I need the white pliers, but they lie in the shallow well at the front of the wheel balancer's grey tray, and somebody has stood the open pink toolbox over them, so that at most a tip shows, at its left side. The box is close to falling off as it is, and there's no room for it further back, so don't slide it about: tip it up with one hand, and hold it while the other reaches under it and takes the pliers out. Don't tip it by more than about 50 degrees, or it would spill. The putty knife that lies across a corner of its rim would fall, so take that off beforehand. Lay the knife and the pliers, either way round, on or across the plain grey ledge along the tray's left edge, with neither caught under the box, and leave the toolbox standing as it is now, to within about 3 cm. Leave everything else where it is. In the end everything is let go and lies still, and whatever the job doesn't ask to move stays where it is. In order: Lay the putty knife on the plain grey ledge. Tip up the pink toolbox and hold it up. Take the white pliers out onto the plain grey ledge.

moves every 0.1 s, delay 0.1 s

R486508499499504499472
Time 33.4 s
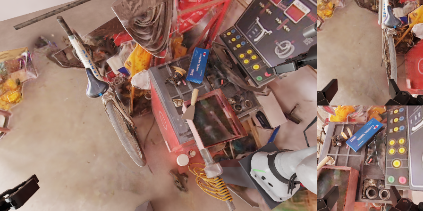C567 R609612339479589540589501545088e662562199 L412606241476587544589502545088e496563114

R473515498497509498472
R453525496495515497474
R439533496494519497485
R432538497493521497495
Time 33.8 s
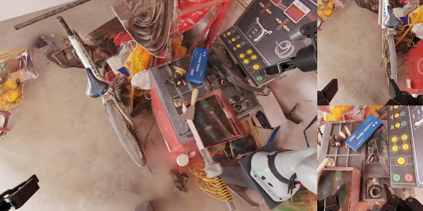C567 R602616338484591539593500536063e659559201 L412606241476587544589502545088e496563114

R429540498493522497500
R428538499492523497500
R427536500492523497500
R427535502491524497500
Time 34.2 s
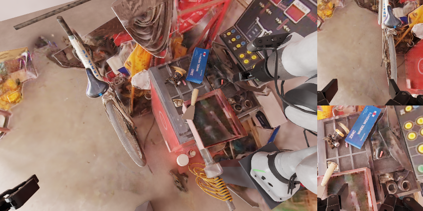C567 R582628335497593535599498516060e648549211 L412606241476587544589502545088e496563114

R427536503491524498500
R426536504491524498500
R426537504490524498500
R433533504491522497500
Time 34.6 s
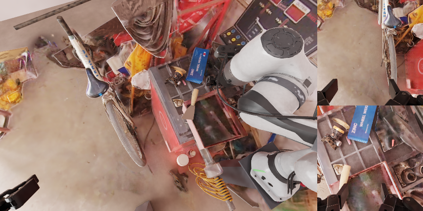C567 R562639333507596529600495493060e633540227 L412606241476587544589502545088e496563114

R440529503491520497500
R459517504493514498500
R476508505495508499500
R490501506497505499500
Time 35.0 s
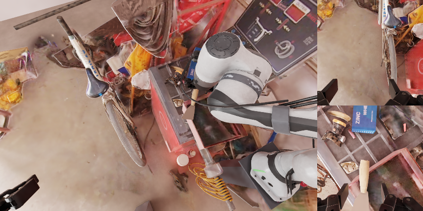C567 R546648333512597520597493477060e623537247 L412606241476587544589502545088e496563114

R497497505499503498500
R500495502501502498500
R501495501501502498500
R501496501
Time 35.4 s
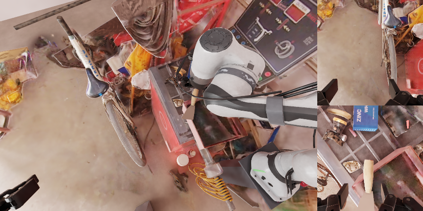C567 R544648334513598518596492474060e622537252 L412606241476587544589502545088e496563114

R502497502
R502499502
hold
hold
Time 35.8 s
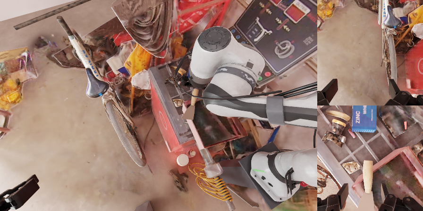C567 R544647334514597518596491473060e622537252 L412606241476587544589502545088e496563114

hold
hold
R502512501
R504524503
R506536505500499500500
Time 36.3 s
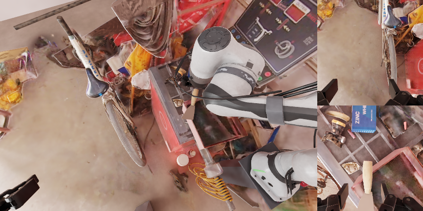C567 R544648335515597518596491473060e621537253 L412606241476587544589502545088e496563114

R505543506
R503542506
R501536504
R499529503
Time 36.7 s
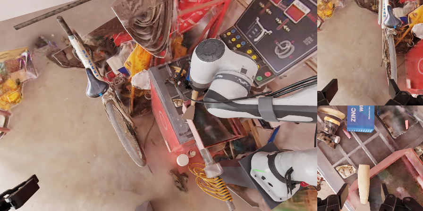C567 R547658336516597519596489473060e621537259 L412606241476587544589502545088e496563114

R498524502
R498520502
R498517501
R499516501
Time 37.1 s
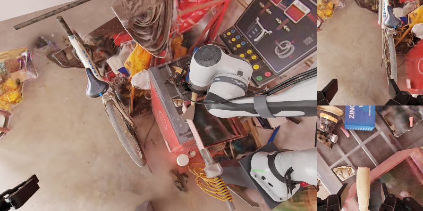C567 R548664337516597518596489473060e620538265 L412606241476587544589502545088e496563114

R499515500
R499512500
R499512500
R499512501
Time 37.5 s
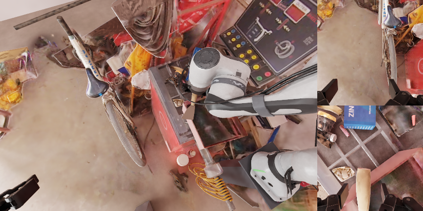C567 R548667338516597518596489473060e620538268 L412606241476587544589502545088e496563114

R499511500
R499509500
R499507499
R499506500
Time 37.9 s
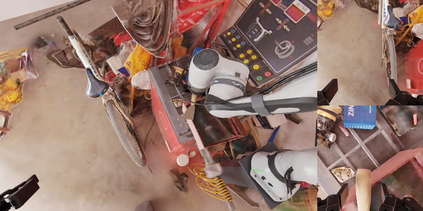C567 R548669338516597518596489473060e620538270 L412606241476587544589502545088e496563114

R499505500500499502460
R499505500500499502460
R500504500500499502460
R501503500500499501460
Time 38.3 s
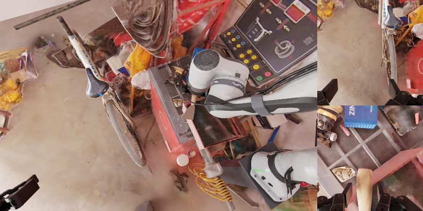C567 R548669338515597518596490474042e620538270 L412606241476587544589502545088e496563114

R501501500500499500463
R500500500500499500473
R501500499500499500473
R501500499500499500473
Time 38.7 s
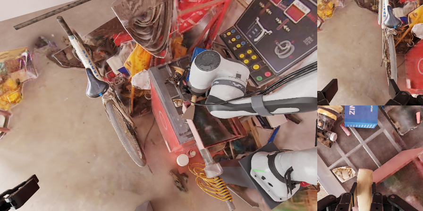C567 R548670338514597518596491474027e620538270 L412606241476587544589502545088e496563114

hold
hold
hold
hold
hold
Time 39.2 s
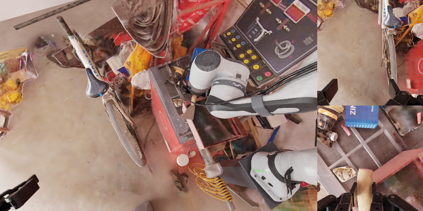C567 R548670338514597519596491475027e620538270 L412606241476587544589502545088e496563114

hold
hold
hold
R498484499
R495468498
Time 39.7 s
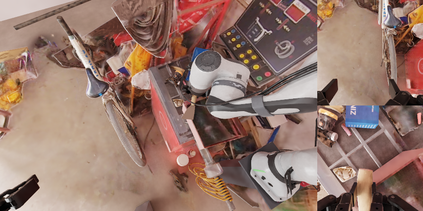C567 R548670338513597519596492475027e620538269 L412606241476587544589502545088e496563114

R478468509499492500490
R460471521500484500490
R446484530498478500490
R438497536496476500490
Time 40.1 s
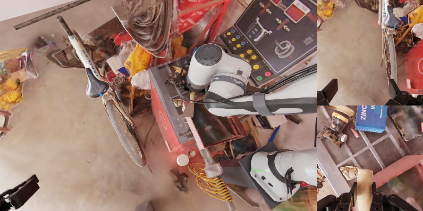C567 R542663340511597521599492485027e620538269 L412606241476587544589502545088e496563114

R434508541494475500490
R432515543493475500490
R431517545493475500490
R430516545494475501490
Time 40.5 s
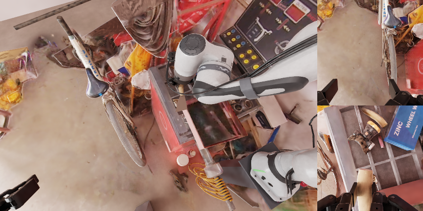C567 R526663350505598521599492512027e617544285 L412606241476587544589502545088e496563114

R435527544495477501490
R441537543496479500490
R460555535496486500490
R476568527497493499490
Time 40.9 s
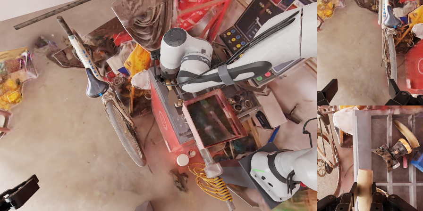C567 R510671360499598518593494537027e610556301 L412606241476587544589502545088e496563114

R488572521498497500490
R493569518
R494552516
R493537515
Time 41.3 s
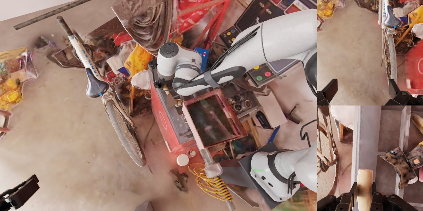C567 R509693363499599515590494543027e604568311 L412606241476587544589502545088e496563114

R492523514502503501490
R492515513502503501490
R492512512502504501490
R493513512502504501490
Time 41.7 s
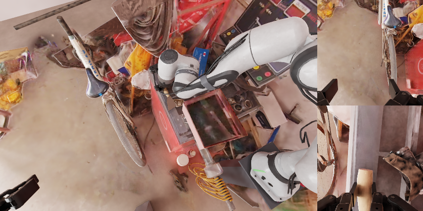C567 R509701364499599514590494544027e602573314 L412606241476587544589502545088e496563114

R494510511502504501490
R493507511502504501490
R493503510502504502490
R493501511502504502490
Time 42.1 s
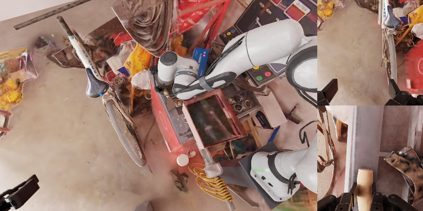C567 R509704365499599515590494544027e601574314 L412606241476587544589502545088e496563114

R494500510502504501490
R495501510501504501490
R495501508501503501490
R497502505
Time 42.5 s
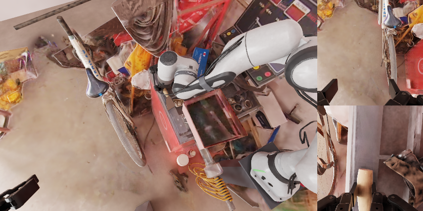C567 R508704366498599516591495542027e601575314 L412606241476587544589502545088e496563114

R498502503
hold
hold
hold
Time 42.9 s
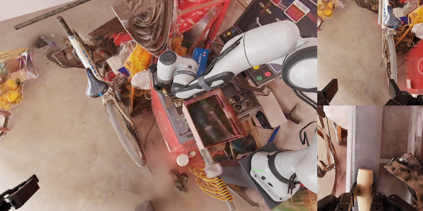C567 R507705367498599516591495540027e601576315 L412606241476587544589502545088e496563114

R502498499
R502499499
R502499499
R502499499
R502499499
R502499499
R502498499
R501498499
R501498499500500500523
R501498499500500500523
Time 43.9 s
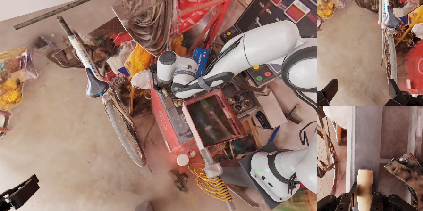C567 R507705367498599516591495540027e600576315 L412606241476587544589502545088e496563114

R501498499500500500523
R501498499500500500515
R501499499500500500506
R501500498
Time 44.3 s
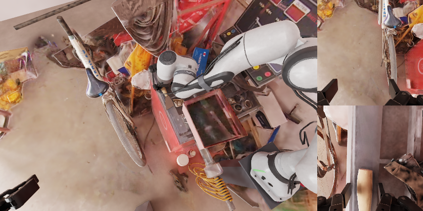C567 R507704368498599517591495540050e600576315 L412606241476587544589502545088e496563114

R502501498
R502501498
R501501498
R501500499
hold
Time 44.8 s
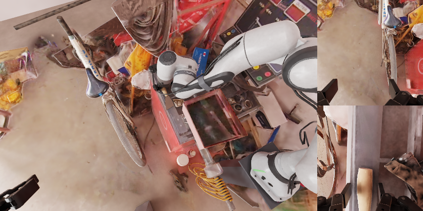C567 R508704367498599516591495541050e601576315 L412606241476587544589502545088e496563114

hold
R499484499 L509506505499496497500
R498469497 L519512510498492494500
R496449494 L533521518497487490500
R496434490 L543527523495483487500
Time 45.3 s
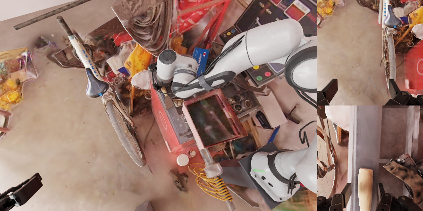C567 R507700367498598517591495540050e601573313 L414607242477587542587500549088e497563115

R497426488 L549530526494481485500
R500424487 L551531527494480484500
R507430479497498499500 L552531528494479483500
R514436471497498498500 L552529528494479483500
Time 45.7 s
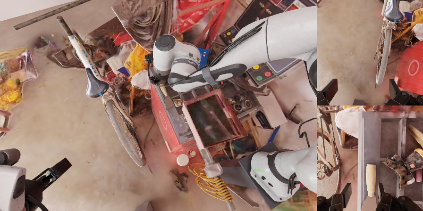C567 R504678365498598518592494539050e604563306 L427617249481592534576491564088e497558121

R525453457496499498500 L552527529494479482500
R534466447496499497500 L553526530494480482500
R542482440496499497500 L553526530494480482500
R546492438496499497500 L553526531494479483500
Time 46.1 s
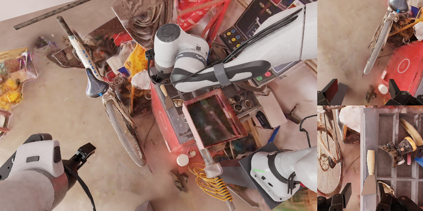C567 R508664352501599515592494538050e609552295 L442626256490596527559484579088e495552128

R548496438497500497500 L553526531494479483500
R546497439497500498500 L554526532494479483500
R544496440 L553527534495479483500
R543495441499499500500 L553527535495479483500
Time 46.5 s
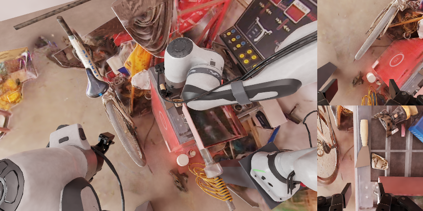C567 R521663332507599510593490537050e615543280 L457635263501598520539481590088e492546138

R542494442500499500500 L553527536496479483500
R541493444500499500500 L553528537496479484500
R540493445501499500500 L553528537496479484500
R538493444501499500500 L553528536495480484500
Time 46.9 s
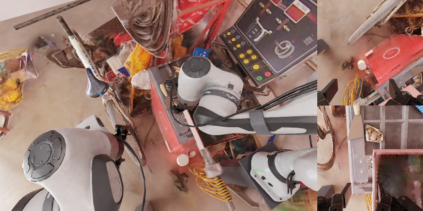C567 R534664312510599505593489535050e620538260 L472644271513598516516482597088e488541149

R532492449 L548524533496482485500
R528491454501498500500 L543521531496483486500
R517490471 L529513524498488490500
R507491486501497502500 L518506517499493494500
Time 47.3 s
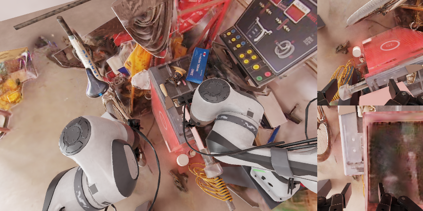C567 R545664296513599505593486533050e626537240 L485652278524596514497486599088e482537161

R498492495500497502500 L510500512500496497500
R493494498498496502500 L507496509501497499500
R490495497497496502500 L506495508
R489496496497496502500 L505495507
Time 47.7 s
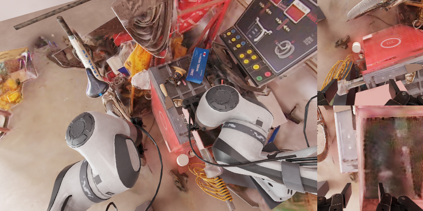C567 R549663295513599507593485533050e629538234 L487654280527595514492488599088e480537165

R490496496497497502500 L504497505
R491496496498498502500 L503498503
R493498497
R496499498
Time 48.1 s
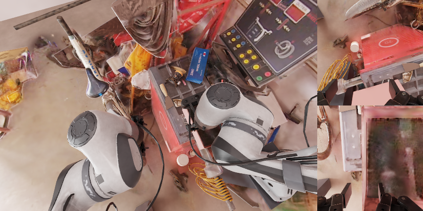C567 R547662294511599506593488535050e629538234 L488653281526595515491487599088e480537165

hold
hold
hold
hold
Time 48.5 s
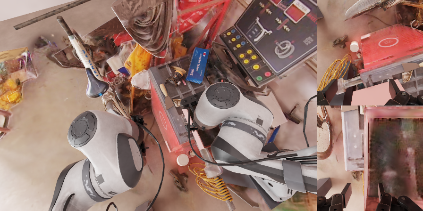C567 R546662294510599505593488536050e629538234 L488653282526595515491487599088e480537165

hold
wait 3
R501509501
R501519502
R502530503
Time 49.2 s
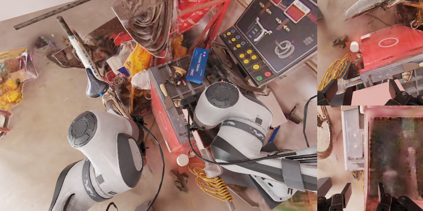C567 R546662293511599504593488536050e628538236 L488653282526595515491487599088e480537165

R502536505
R502536506
R502530507503501500500
R501525506503502500500
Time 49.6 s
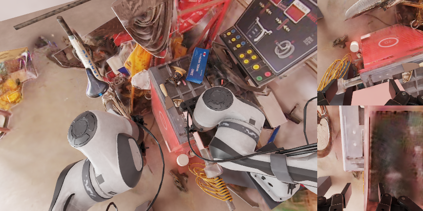C567 R546670293511599503593489536050e625537241 L488653281526595515491487599088e480537165

R500521506503501500500
R500518506503501500500
R500516506503501501500
R500515506503501501500
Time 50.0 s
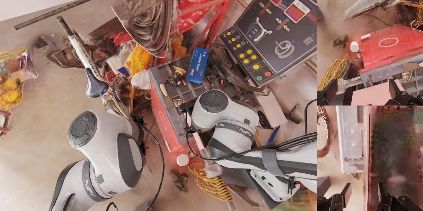C567 R547676293511599502593489536050e623537247 L488653281526595515491487599088e480537165

R501513506504501501500
R501512505504501501500
R501513505504500501500
R501510505504500501500
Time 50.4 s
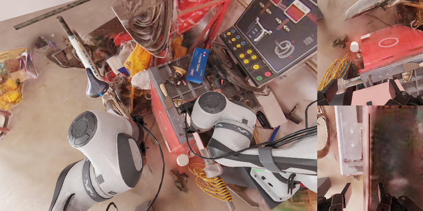C567 R547678294511599502593489535050e621537250 L488653281526595515491487599088e480537165

R501508505503500501500
R501506504503500501500
R500504505503500501500
R500503505504500501460
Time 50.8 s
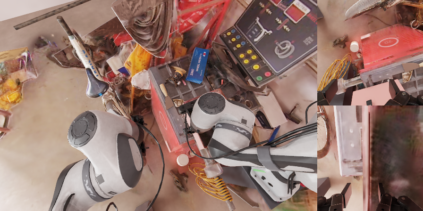C567 R547680294511599502593489535050e621537252 L488653281526595515491487599088e480537165

R500503505504500501460
R501503503503501500460
R502502502502501500463
R501501501501500500473
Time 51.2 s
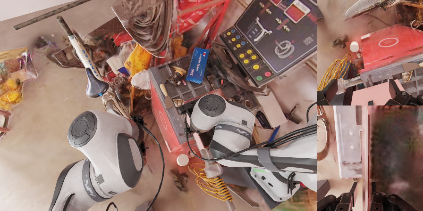C567 R547681295511599505593488535022e620537252 L488653281526595515491487599088e480537165

R500500501500500500483
R500500501500500500493
R501500501500500500495
R501500501500500500495
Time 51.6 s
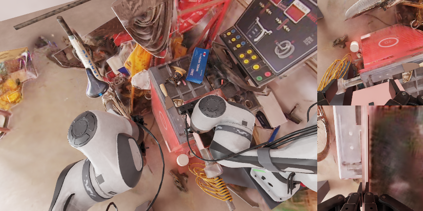C567 R547681295511599505593488535005e620537251 L488653281526595515491487599088e480537165

R501500501500500500495
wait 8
R503496502499500501495
R506492503499500503495
R512485505498500506495
R518478507497500508495
R523471509498499509495
R526467510499499510495
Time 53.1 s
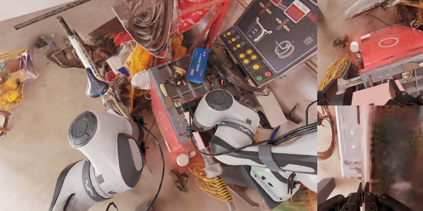C567 R548679295504600500594496534006e623537248 L488653281526595515491487599088e480537165

R527466509499499511495 L510507505500499499464
R526466508498498511495 L521514511500498497464
R524466505498498511495 L532520518499496496467
R521466503497498511495 L538524522498494495477
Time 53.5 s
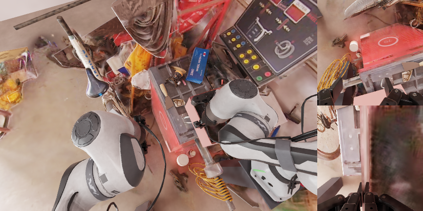C567 R553673298494600498594506533005e630537238 L491655282527595516491486599069e479536167

R514471501498498509495 L532518520498495495487
R513470500497498510495 L533517523498494495500
R512470499497498511495 L534518525498494495500
R509473498497498510495 L528514522498495496500
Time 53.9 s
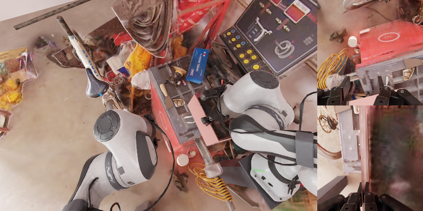C567 R559668300487599495593514533005e637538232 L500661287529594516486488598051e475536176

R509472499497498512495 L531516523498495496500
R507469498496498514495 L533518525498494495500
R502471496497498513495 L528514521498495496500
R503470497497498513495e527513473 L531517522498495495500
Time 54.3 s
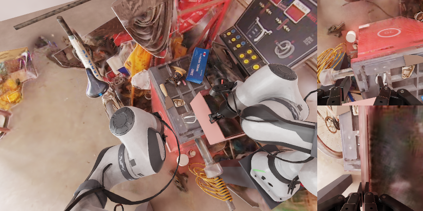C567 R564664302480598492592521532005e643540228 L508666291531594516481489598051e471538186

R505469497496498514495e526514473 L533518525498495495500
R502472497497498513495 L528515522499495496500
R504470499496498514495 L532517524498495496500
R504470500496498514495 L533519525498494495500
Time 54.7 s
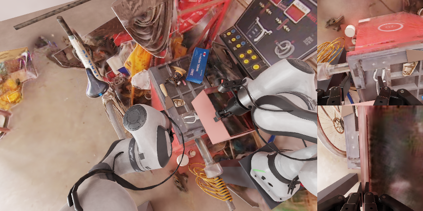C567 R567661303472596489590530532005e647542224 L517672295534593516477491597051e467541197

R502473499497498512495 L526515523498495496500
R502473500497499513495 L529517524498495496500
R503473500497499513495 L530519526498494496500
R501474500497499512495 L525515523499495497500
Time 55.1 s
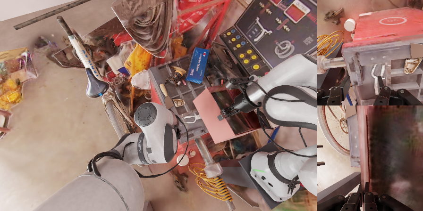C567 R571658304466593487587537531005e651543222 L525677300537592516473494596051e465545206

R501475500497499512495 L526516523499495497500
R500477500497499511495e505509484 L524515523499495497500
R499478500498499510495e503508484 L522514522499495497500
R498479499498499509495 L518511520499496498500
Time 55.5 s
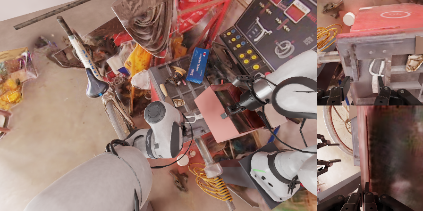C567 R573656305460590485585543530005e652544220 L533681304539591517469495595051e466550214

R497480499499499509495 L515510518499496498500
R496481498499498508495 L512508517499497498500
R496481498499498508495 L510507516500497499500
R495482498499499508495 L509506514
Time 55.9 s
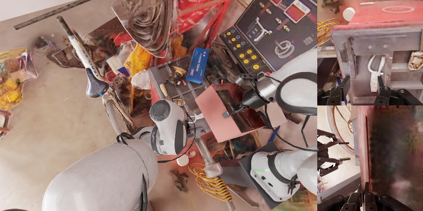C567 R574655305458589484584545530005e652545218 L538685307540590517467497594051e468553219

R495482498499499507495 L508505513500497499500
R495482498499499507495 L508504512
R495482498499498507495 L507504513
R495482498499498507495e499506489 L506504513
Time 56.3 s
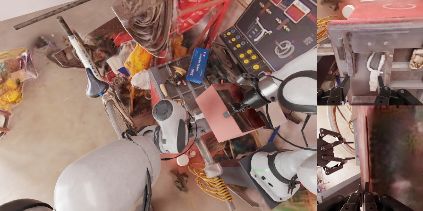C567 R575654305457589483583546530005e652545218 L541686308541589517466498594051e469556221

R494483498499499507495e499506489 L504503511
R494483498499499506495 L502501510
R493484497499499506495 L500500508
R492485497500498505495 L498499508
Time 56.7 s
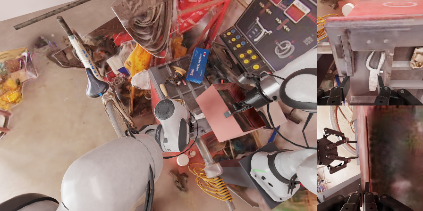C567 R576654306455588483583548529005e651545217 L543687309542589517466498594051e469557223

R491485497500499505495 L498499507
R490486497500499504495 L498499507
R490486498500499504495 L499500506
R491487499500499503495 L500500504
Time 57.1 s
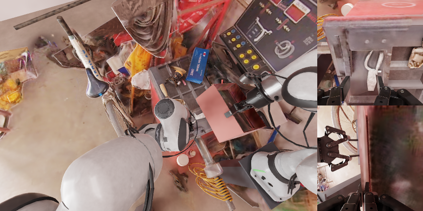C567 R576653305453587482582550529005e651546216 L542687310541589518465497594051e469557223

R492489500
R493490502
R494493502
R495495502
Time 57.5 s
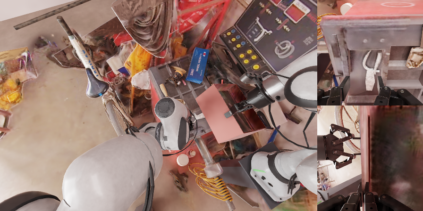C567 R575651304452586482580552530005e651547215 L542687311541589518464497593051e470557223

R497497502
R499500502
R501501505
R502501506
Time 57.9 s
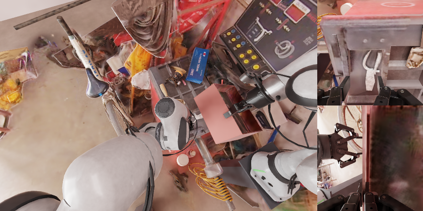C567 R573649303451585481579553530006e652547215 L542687311541589518464497593051e470557223

R502501506
R502502506
R502502506
R502502506
R503502505
R503501503
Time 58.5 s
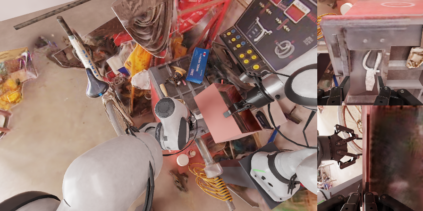C567 R573650304451585481580553530005e651546215 L542687311541589518464497593051e470557223

R503501501
R502501500
R502501500
hold
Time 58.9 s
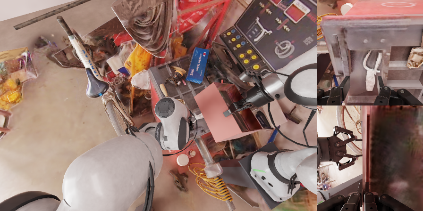C567 R573650305451586482580552530006e651546216 L542687311541589518464498593051e470557223

hold
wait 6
L506513501498501504472
L512527503497503508472
L514525504498503507475
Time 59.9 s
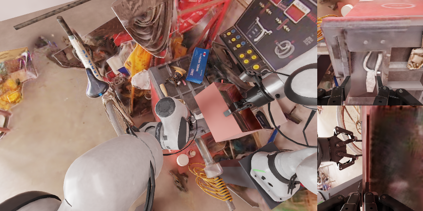C567 R573650305451586482580552530006e651546216 L542689311539591517465498594043e471558224

L521532506498503508485
L521536507497503508495
L519538509497503508500
L516531509498502505500
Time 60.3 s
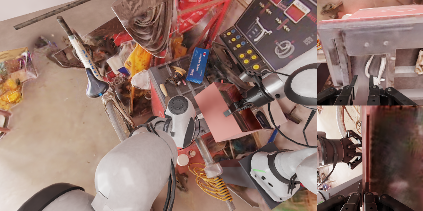C567 R573650305451586482580552530006e651546216 L546696311531594513469497595023e479561226

L513529509499501503500
L510526508499501502500
L508525506
L508521505
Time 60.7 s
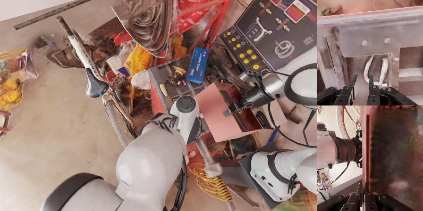C567 R573650305451586482580552530006e651546216 L549702312527596511472497596023e484566229

L508519504
L507518503
L507517503
L507518503
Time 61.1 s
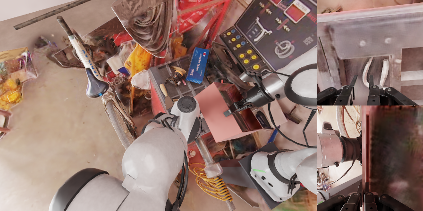C567 R574650305451586482580552530005e651546216 L550706313527596510472497596023e486569230

L507516503
L507515503
L506514503
L506512503
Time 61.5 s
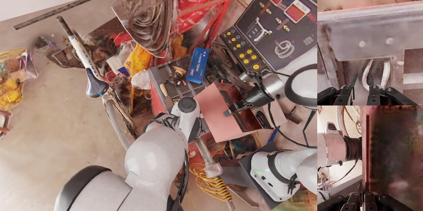C567 R574650305451586482580552530005e651546215 L550708313526596510472498596023e486571231

L505510503
L505509502
L505509502
L504509502501499500477
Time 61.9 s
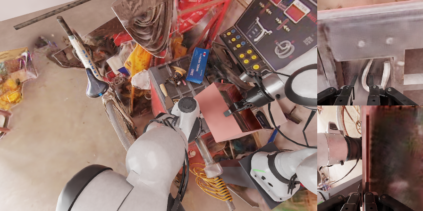C567 R574650305451586482580552530005e651546215 L551709313526596510472498596023e487572232

L504508502501499500477
L503505502501499500481
L502503502501500500489
L501502502501500500490
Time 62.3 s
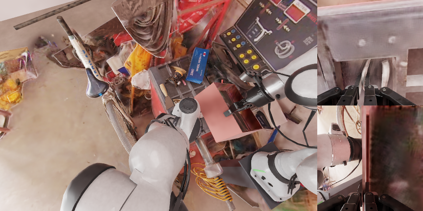C567 R574650305451586482580552530005e651546215 L552710314526596510472498596010e487573232

L500502501500500500490
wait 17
L501494500
L502487500
L498477498500500499490
L493467495501500498490
L485462492501500496490
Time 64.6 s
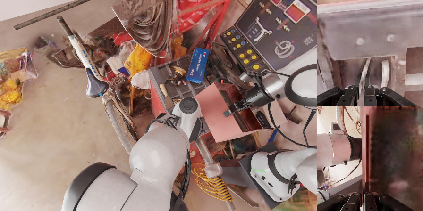C567 R574650305451586482580552530005e651546215 L552710314526596511471497596010e487573232

L479458487501501495490
L481463486501501495490
L484470488502502497490
L491476489502502498490
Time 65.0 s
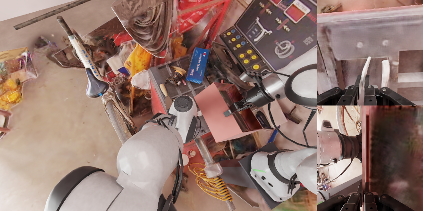C567 R574650305451586482580552530005e651546215 L548705314529595511470498595010e483569231

L498480489502502498490
L501481489502502498490
L500481491502502498490
L498482492
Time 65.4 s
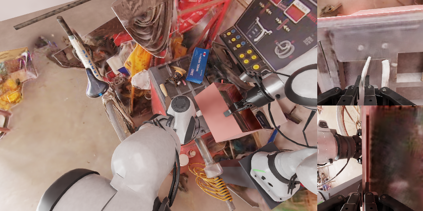C567 R574650305451586482580552530005e651546215 L547703313530595511471498596010e481567230

L496486494
L496492496
L498497498
hold
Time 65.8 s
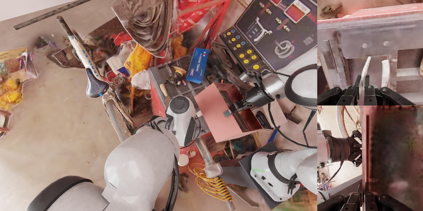C567 R574650305451586482580552530005e651546215 L546699311531594512472497596010e480564228

L502503502
L503503503
L503503503
L503503503
L502503503
L502503503
L502503503
L502502503
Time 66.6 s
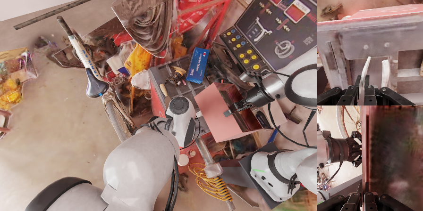C567 R574650305451586482580552530005e651546215 L546699311531594512472497596010e480563227

L502501503
L502500503
L502500502
hold
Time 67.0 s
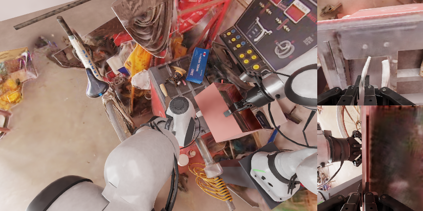C567 R574650305451586482580552530005e651546215 L546699312531594512472497596010e480564228

hold
hold
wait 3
L496500500500505501490
L493500501500510502490
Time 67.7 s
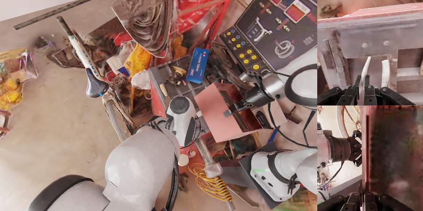C567 R574650305451586482580552530005e651546215 L547699312531594512472497596010e480564228

L488500503501517502490
L484501504501522503490
L481501504501526503490
L481501504500527504490
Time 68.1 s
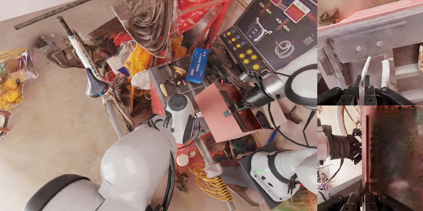C567 R574650305451586482580552530005e651546215 L544699313531595509488494599010e478565229

L482501504500528504490
L483501504501528504490
L484501504501528503490
L484502504501528503490
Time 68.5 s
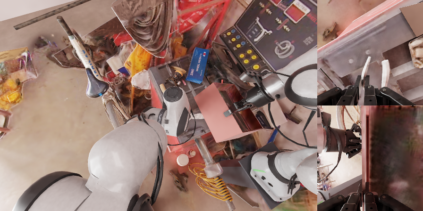C567 R574650305451586482580552530005e651546215 L539700314529596503515492599010e474566231

L483502504500528503490
L483502504500527503490
L483501504501527504490
L482501505501528504490
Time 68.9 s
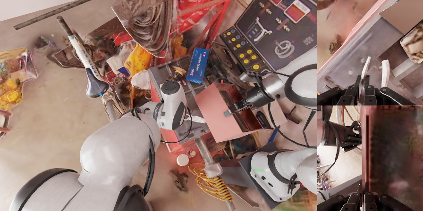C567 R573650305451585482580552530005e651546215 L535700315526596497541492591010e472568233

L482501504501528504490
L482501504500528503490
L482501504500527503490
L481501505500527504490
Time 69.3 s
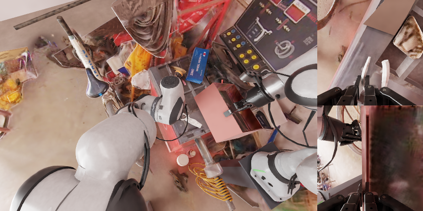C567 R573650305451585482580552530005e651546215 L530700317522597493565491576010e470570234

L481501505501528504490
L481501505501528504490
L481501504500528504490
L481501504500527504490
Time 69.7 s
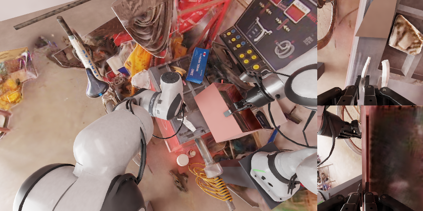C567 R573650305451585482580552530005e651546215 L526701319516598490583492555010e469572235

L482504504500524503490
L484506504500521503490
L488506502499515502490
L492507500499509502490
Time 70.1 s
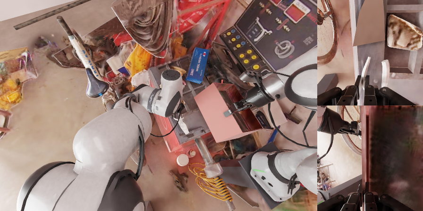C567 R573650305451585482580552530005e651546215 L522702320511599488594494534010e468574237

L494507500499505502490
L495507499499503502490
L496508500499502501490
L497508500
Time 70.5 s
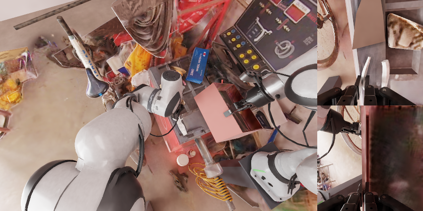C567 R573650305451585482580552530005e651546215 L521704320510599488595494530010e468575238

L497507501
L497505501
L496503502
L496501502
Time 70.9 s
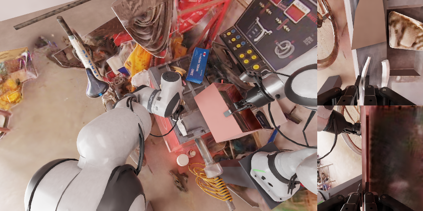C567 R573650305451585482580552530005e651546215 L521706320510599487595494530010e468576238

L496500502
L496500501
L496500501
L497501500
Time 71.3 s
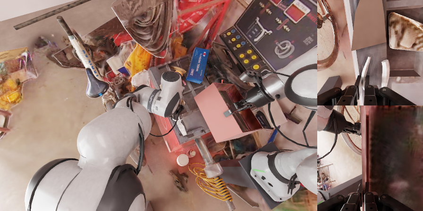C567 R573650305451585482580552530005e651546215 L521706320510599487595494529010e468577238

L498500500
hold
hold
hold
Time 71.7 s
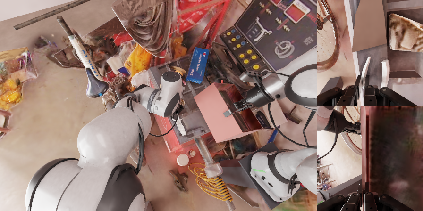C567 R573650305451585482580552530005e651546215 L520706321509599488596495528010e468577239

hold
hold
hold
hold
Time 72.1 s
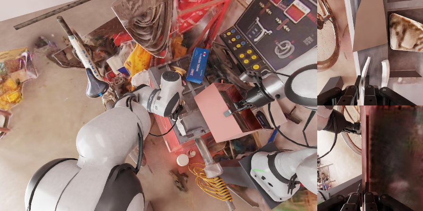C567 R573650305451585482580552530005e651546215 L520706321509599487596495528010e468577239

L500500499500500501514
L500500500500500501514
L500500500500500500514
L500501500500500500505
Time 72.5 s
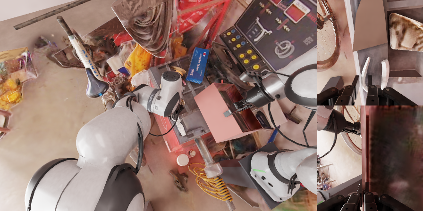C567 R573650305451585482580552530005e651546215 L520706321509599487596495528021e468577239

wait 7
R500502500501500499495
R500503500502500498495
R497505499502500496495 L498486502
R495507498503500493495 L497471504
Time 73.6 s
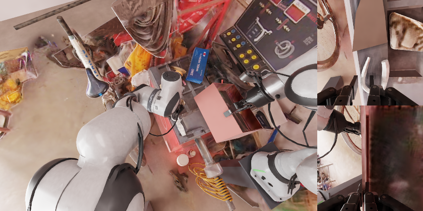C567 R573650305452586482580552530005e651546215 L520706320509599487596495528024e468577239

R493509498504500492495 L493458501500500500532
R492510498504501491495 L489448497500500500532
R492510498504501492495 L487446493499500500529
R492511499504501492495 L481451483499500499519
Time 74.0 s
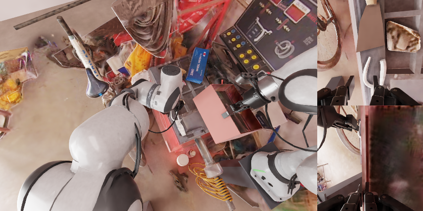C567 R571651304456588483582547532005e650546215 L519697323508599488596496529041e467573236

R492511499504501492495e489498500 L476457473499501499510
R492512499504501492495e487498499 L473464466
R492512500504502492495 L469466462
R492512500504502492495 L468465460
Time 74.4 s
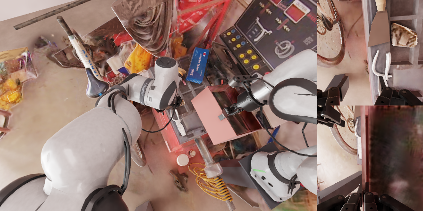C567 R569654302463591485585540533005e648545216 L513685321508599488596496529056e464565230

R493512501504502492495 L469465460
R493512501504502492495 L469464459
R492512502505502492495 L469464459
R493511503505502493495 L470465460
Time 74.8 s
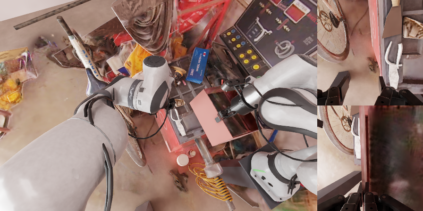C567 R566657300469594487588534534005e645545217 L504676314508599487596496529056e461556221

R491512503505502492495 L471466460
R490513503506502491495 L471467461
R489514503506501490495 L480476468
R488514503507501490495 L488485476
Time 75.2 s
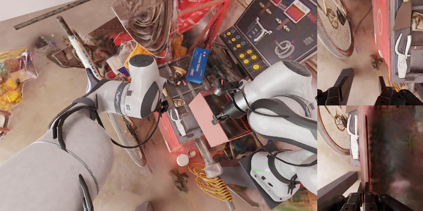C567 R563661299476596489590526534005e642543219 L495667306508599487596496529056e461548212

R487513504507501490495e477496508 L495493482
R486512505507501491495e475496508 L500497486
R486511506506502491495 L501498489
R486511506506502492495 L500498491
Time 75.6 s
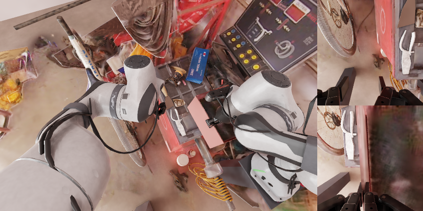C567 R560666297486599493592516536005e637542222 L493665303508599487596497529056e461545207

R486511506506502492495 L499497493
R486510506506501492495 L499497496
R485510505505501493495 L499498498
R485509504505501494495
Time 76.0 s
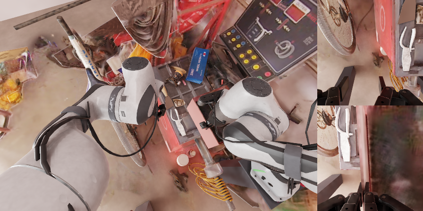C567 R558671296495600497593506536005e631540226 L493664301509599486596496528056e462545206

R484507504505501495495
R484506503505501495495 L501501503
R484504503504501496495 L501501503
R484503503504501497495 L501501503
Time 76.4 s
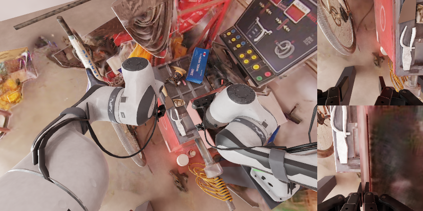C567 R556676296502600500593498536005e626539231 L493664300508599487596496528056e462544205

R484501503504501498495 L501501503
R484500503503501499495 L501502502
R485498502503501499495 L501502501
R485497502503501500495 L501502501
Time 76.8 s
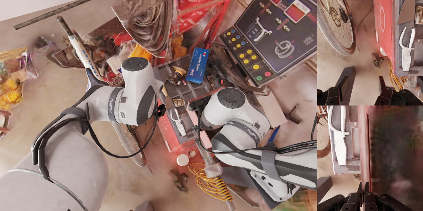C567 R555678296506600501593494536005e622539235 L493664301508599487596495528056e462544205

R485497502503501500495
R485497501503501500495
R485497501503501500495
R485496501503501500495
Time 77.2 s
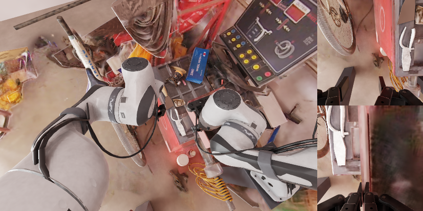C567 R554679296508600501593492536005e621539236 L493664301508599487596495528056e462544205

R485496501503501501495
R485497501503500501495
R486498500
R486499500503500500495
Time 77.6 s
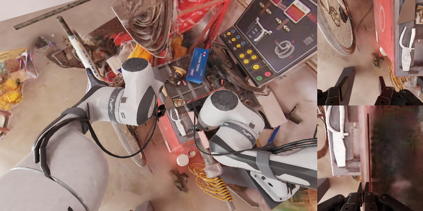C567 R554680296509600502593491535005e620539237 L493665301509599487596495528056e462544205

R486500500
R486501499
R487501498502499500495
R487502498
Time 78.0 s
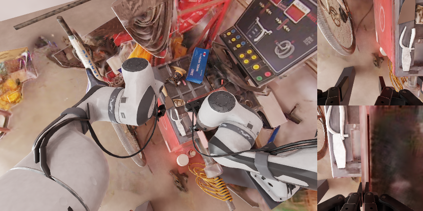C567 R553680296510599504593489534005e619539238 L493665301509599487596495528056e462544205

R488502497
R489502497
R489502497
R490502497
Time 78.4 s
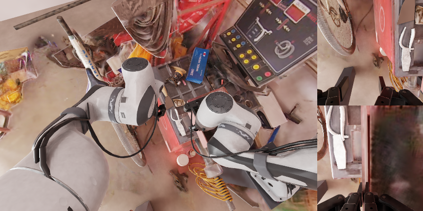C567 R552680297511599505593488534005e619539238 L493664301509599487596495528056e462544205

R490502496
R490502496
R490502496
R490502496
R490502496
R490502496
R490502496
R490502496
R490502496
R490502496501499501540
R490502496501499501540
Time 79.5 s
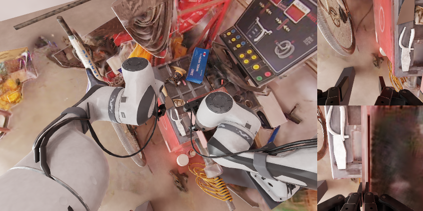C567 R552680297511599505593488534006e619539239 L493664301509599487596495528056e462544205

R490502496500499501540
R490500496500500501533
R490499496501500501524
R492497497501500501514
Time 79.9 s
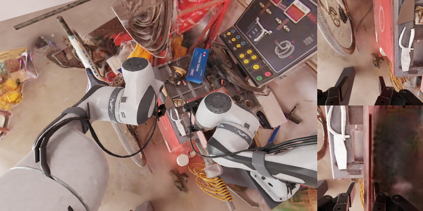C567 R551681296511599504593488534041e618538240 L493664301509599487596495528056e462544205

R496497498501500500505
R499498500
hold
R502499501
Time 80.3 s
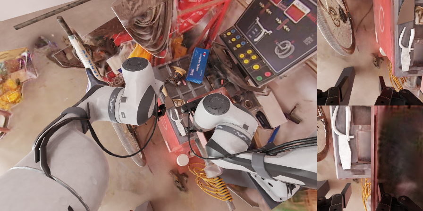C567 R549680296510599505593489534051e618538240 L493664301509599487596495528056e462544205

R502499501
R502499501
R502499501
R502499501
R501484500
R499468499
R500447499500499500538
R500431498500498502538
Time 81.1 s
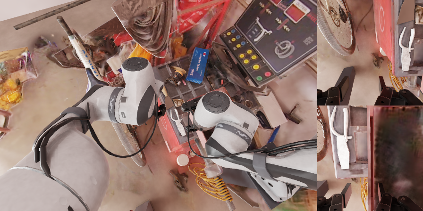C567 R550677296512599504593487533052e619539237 L493664301509599487596495528056e462544205

R514427502501498502536
R527428505501498503526
R539434508500498503517
R544438510499498503507
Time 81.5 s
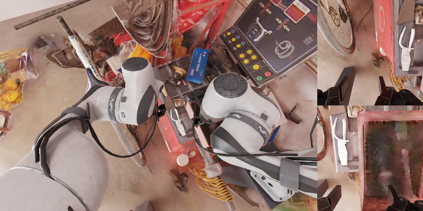C567 R554656299514599506593485532085e627542222 L493664301509599487596495528056e462544205

R541448508499497503500
R538456506499497503500
R525474502499496503500
R515488498499496502500
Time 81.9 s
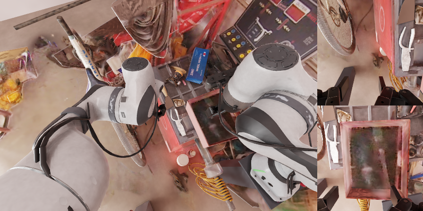C567 R566639303512599506594486531089e635548211 L493664301509599487596495528056e462544205

R507499496499496501500
R504504495498496501500
R503505495498496501500
R502505495498497501500
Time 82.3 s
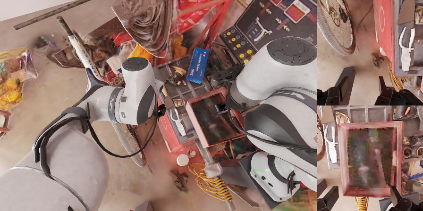C567 R568637304512599507594487532089e636550208 L493664301509599487596495528056e462544205

R501503496498497501500
R500502498
hold
hold
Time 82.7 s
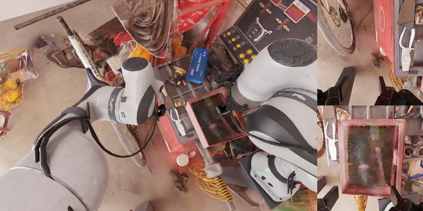C567 R569638302512599505593487535089e638549208 L493664301509599487596495528056e462544205

hold
hold
hold
hold
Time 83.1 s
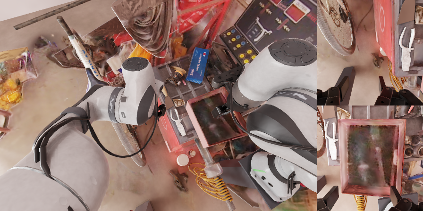C567 R569638302511599505593488535089e638549208 L493664301509599487596495528056e462544205

hold
hold
hold
hold
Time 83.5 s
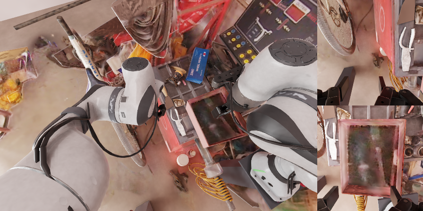C567 R569638303511599505593488535089e638549208 L493664301509599487596495528056e462544205

hold
hold
hold
hold
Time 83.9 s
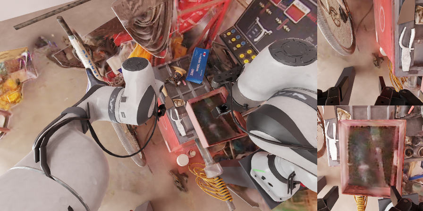C567 R569638303511599506593488535089e638549208 L493664301509599487596495528056e462544205

hold
hold
hold
hold
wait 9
done
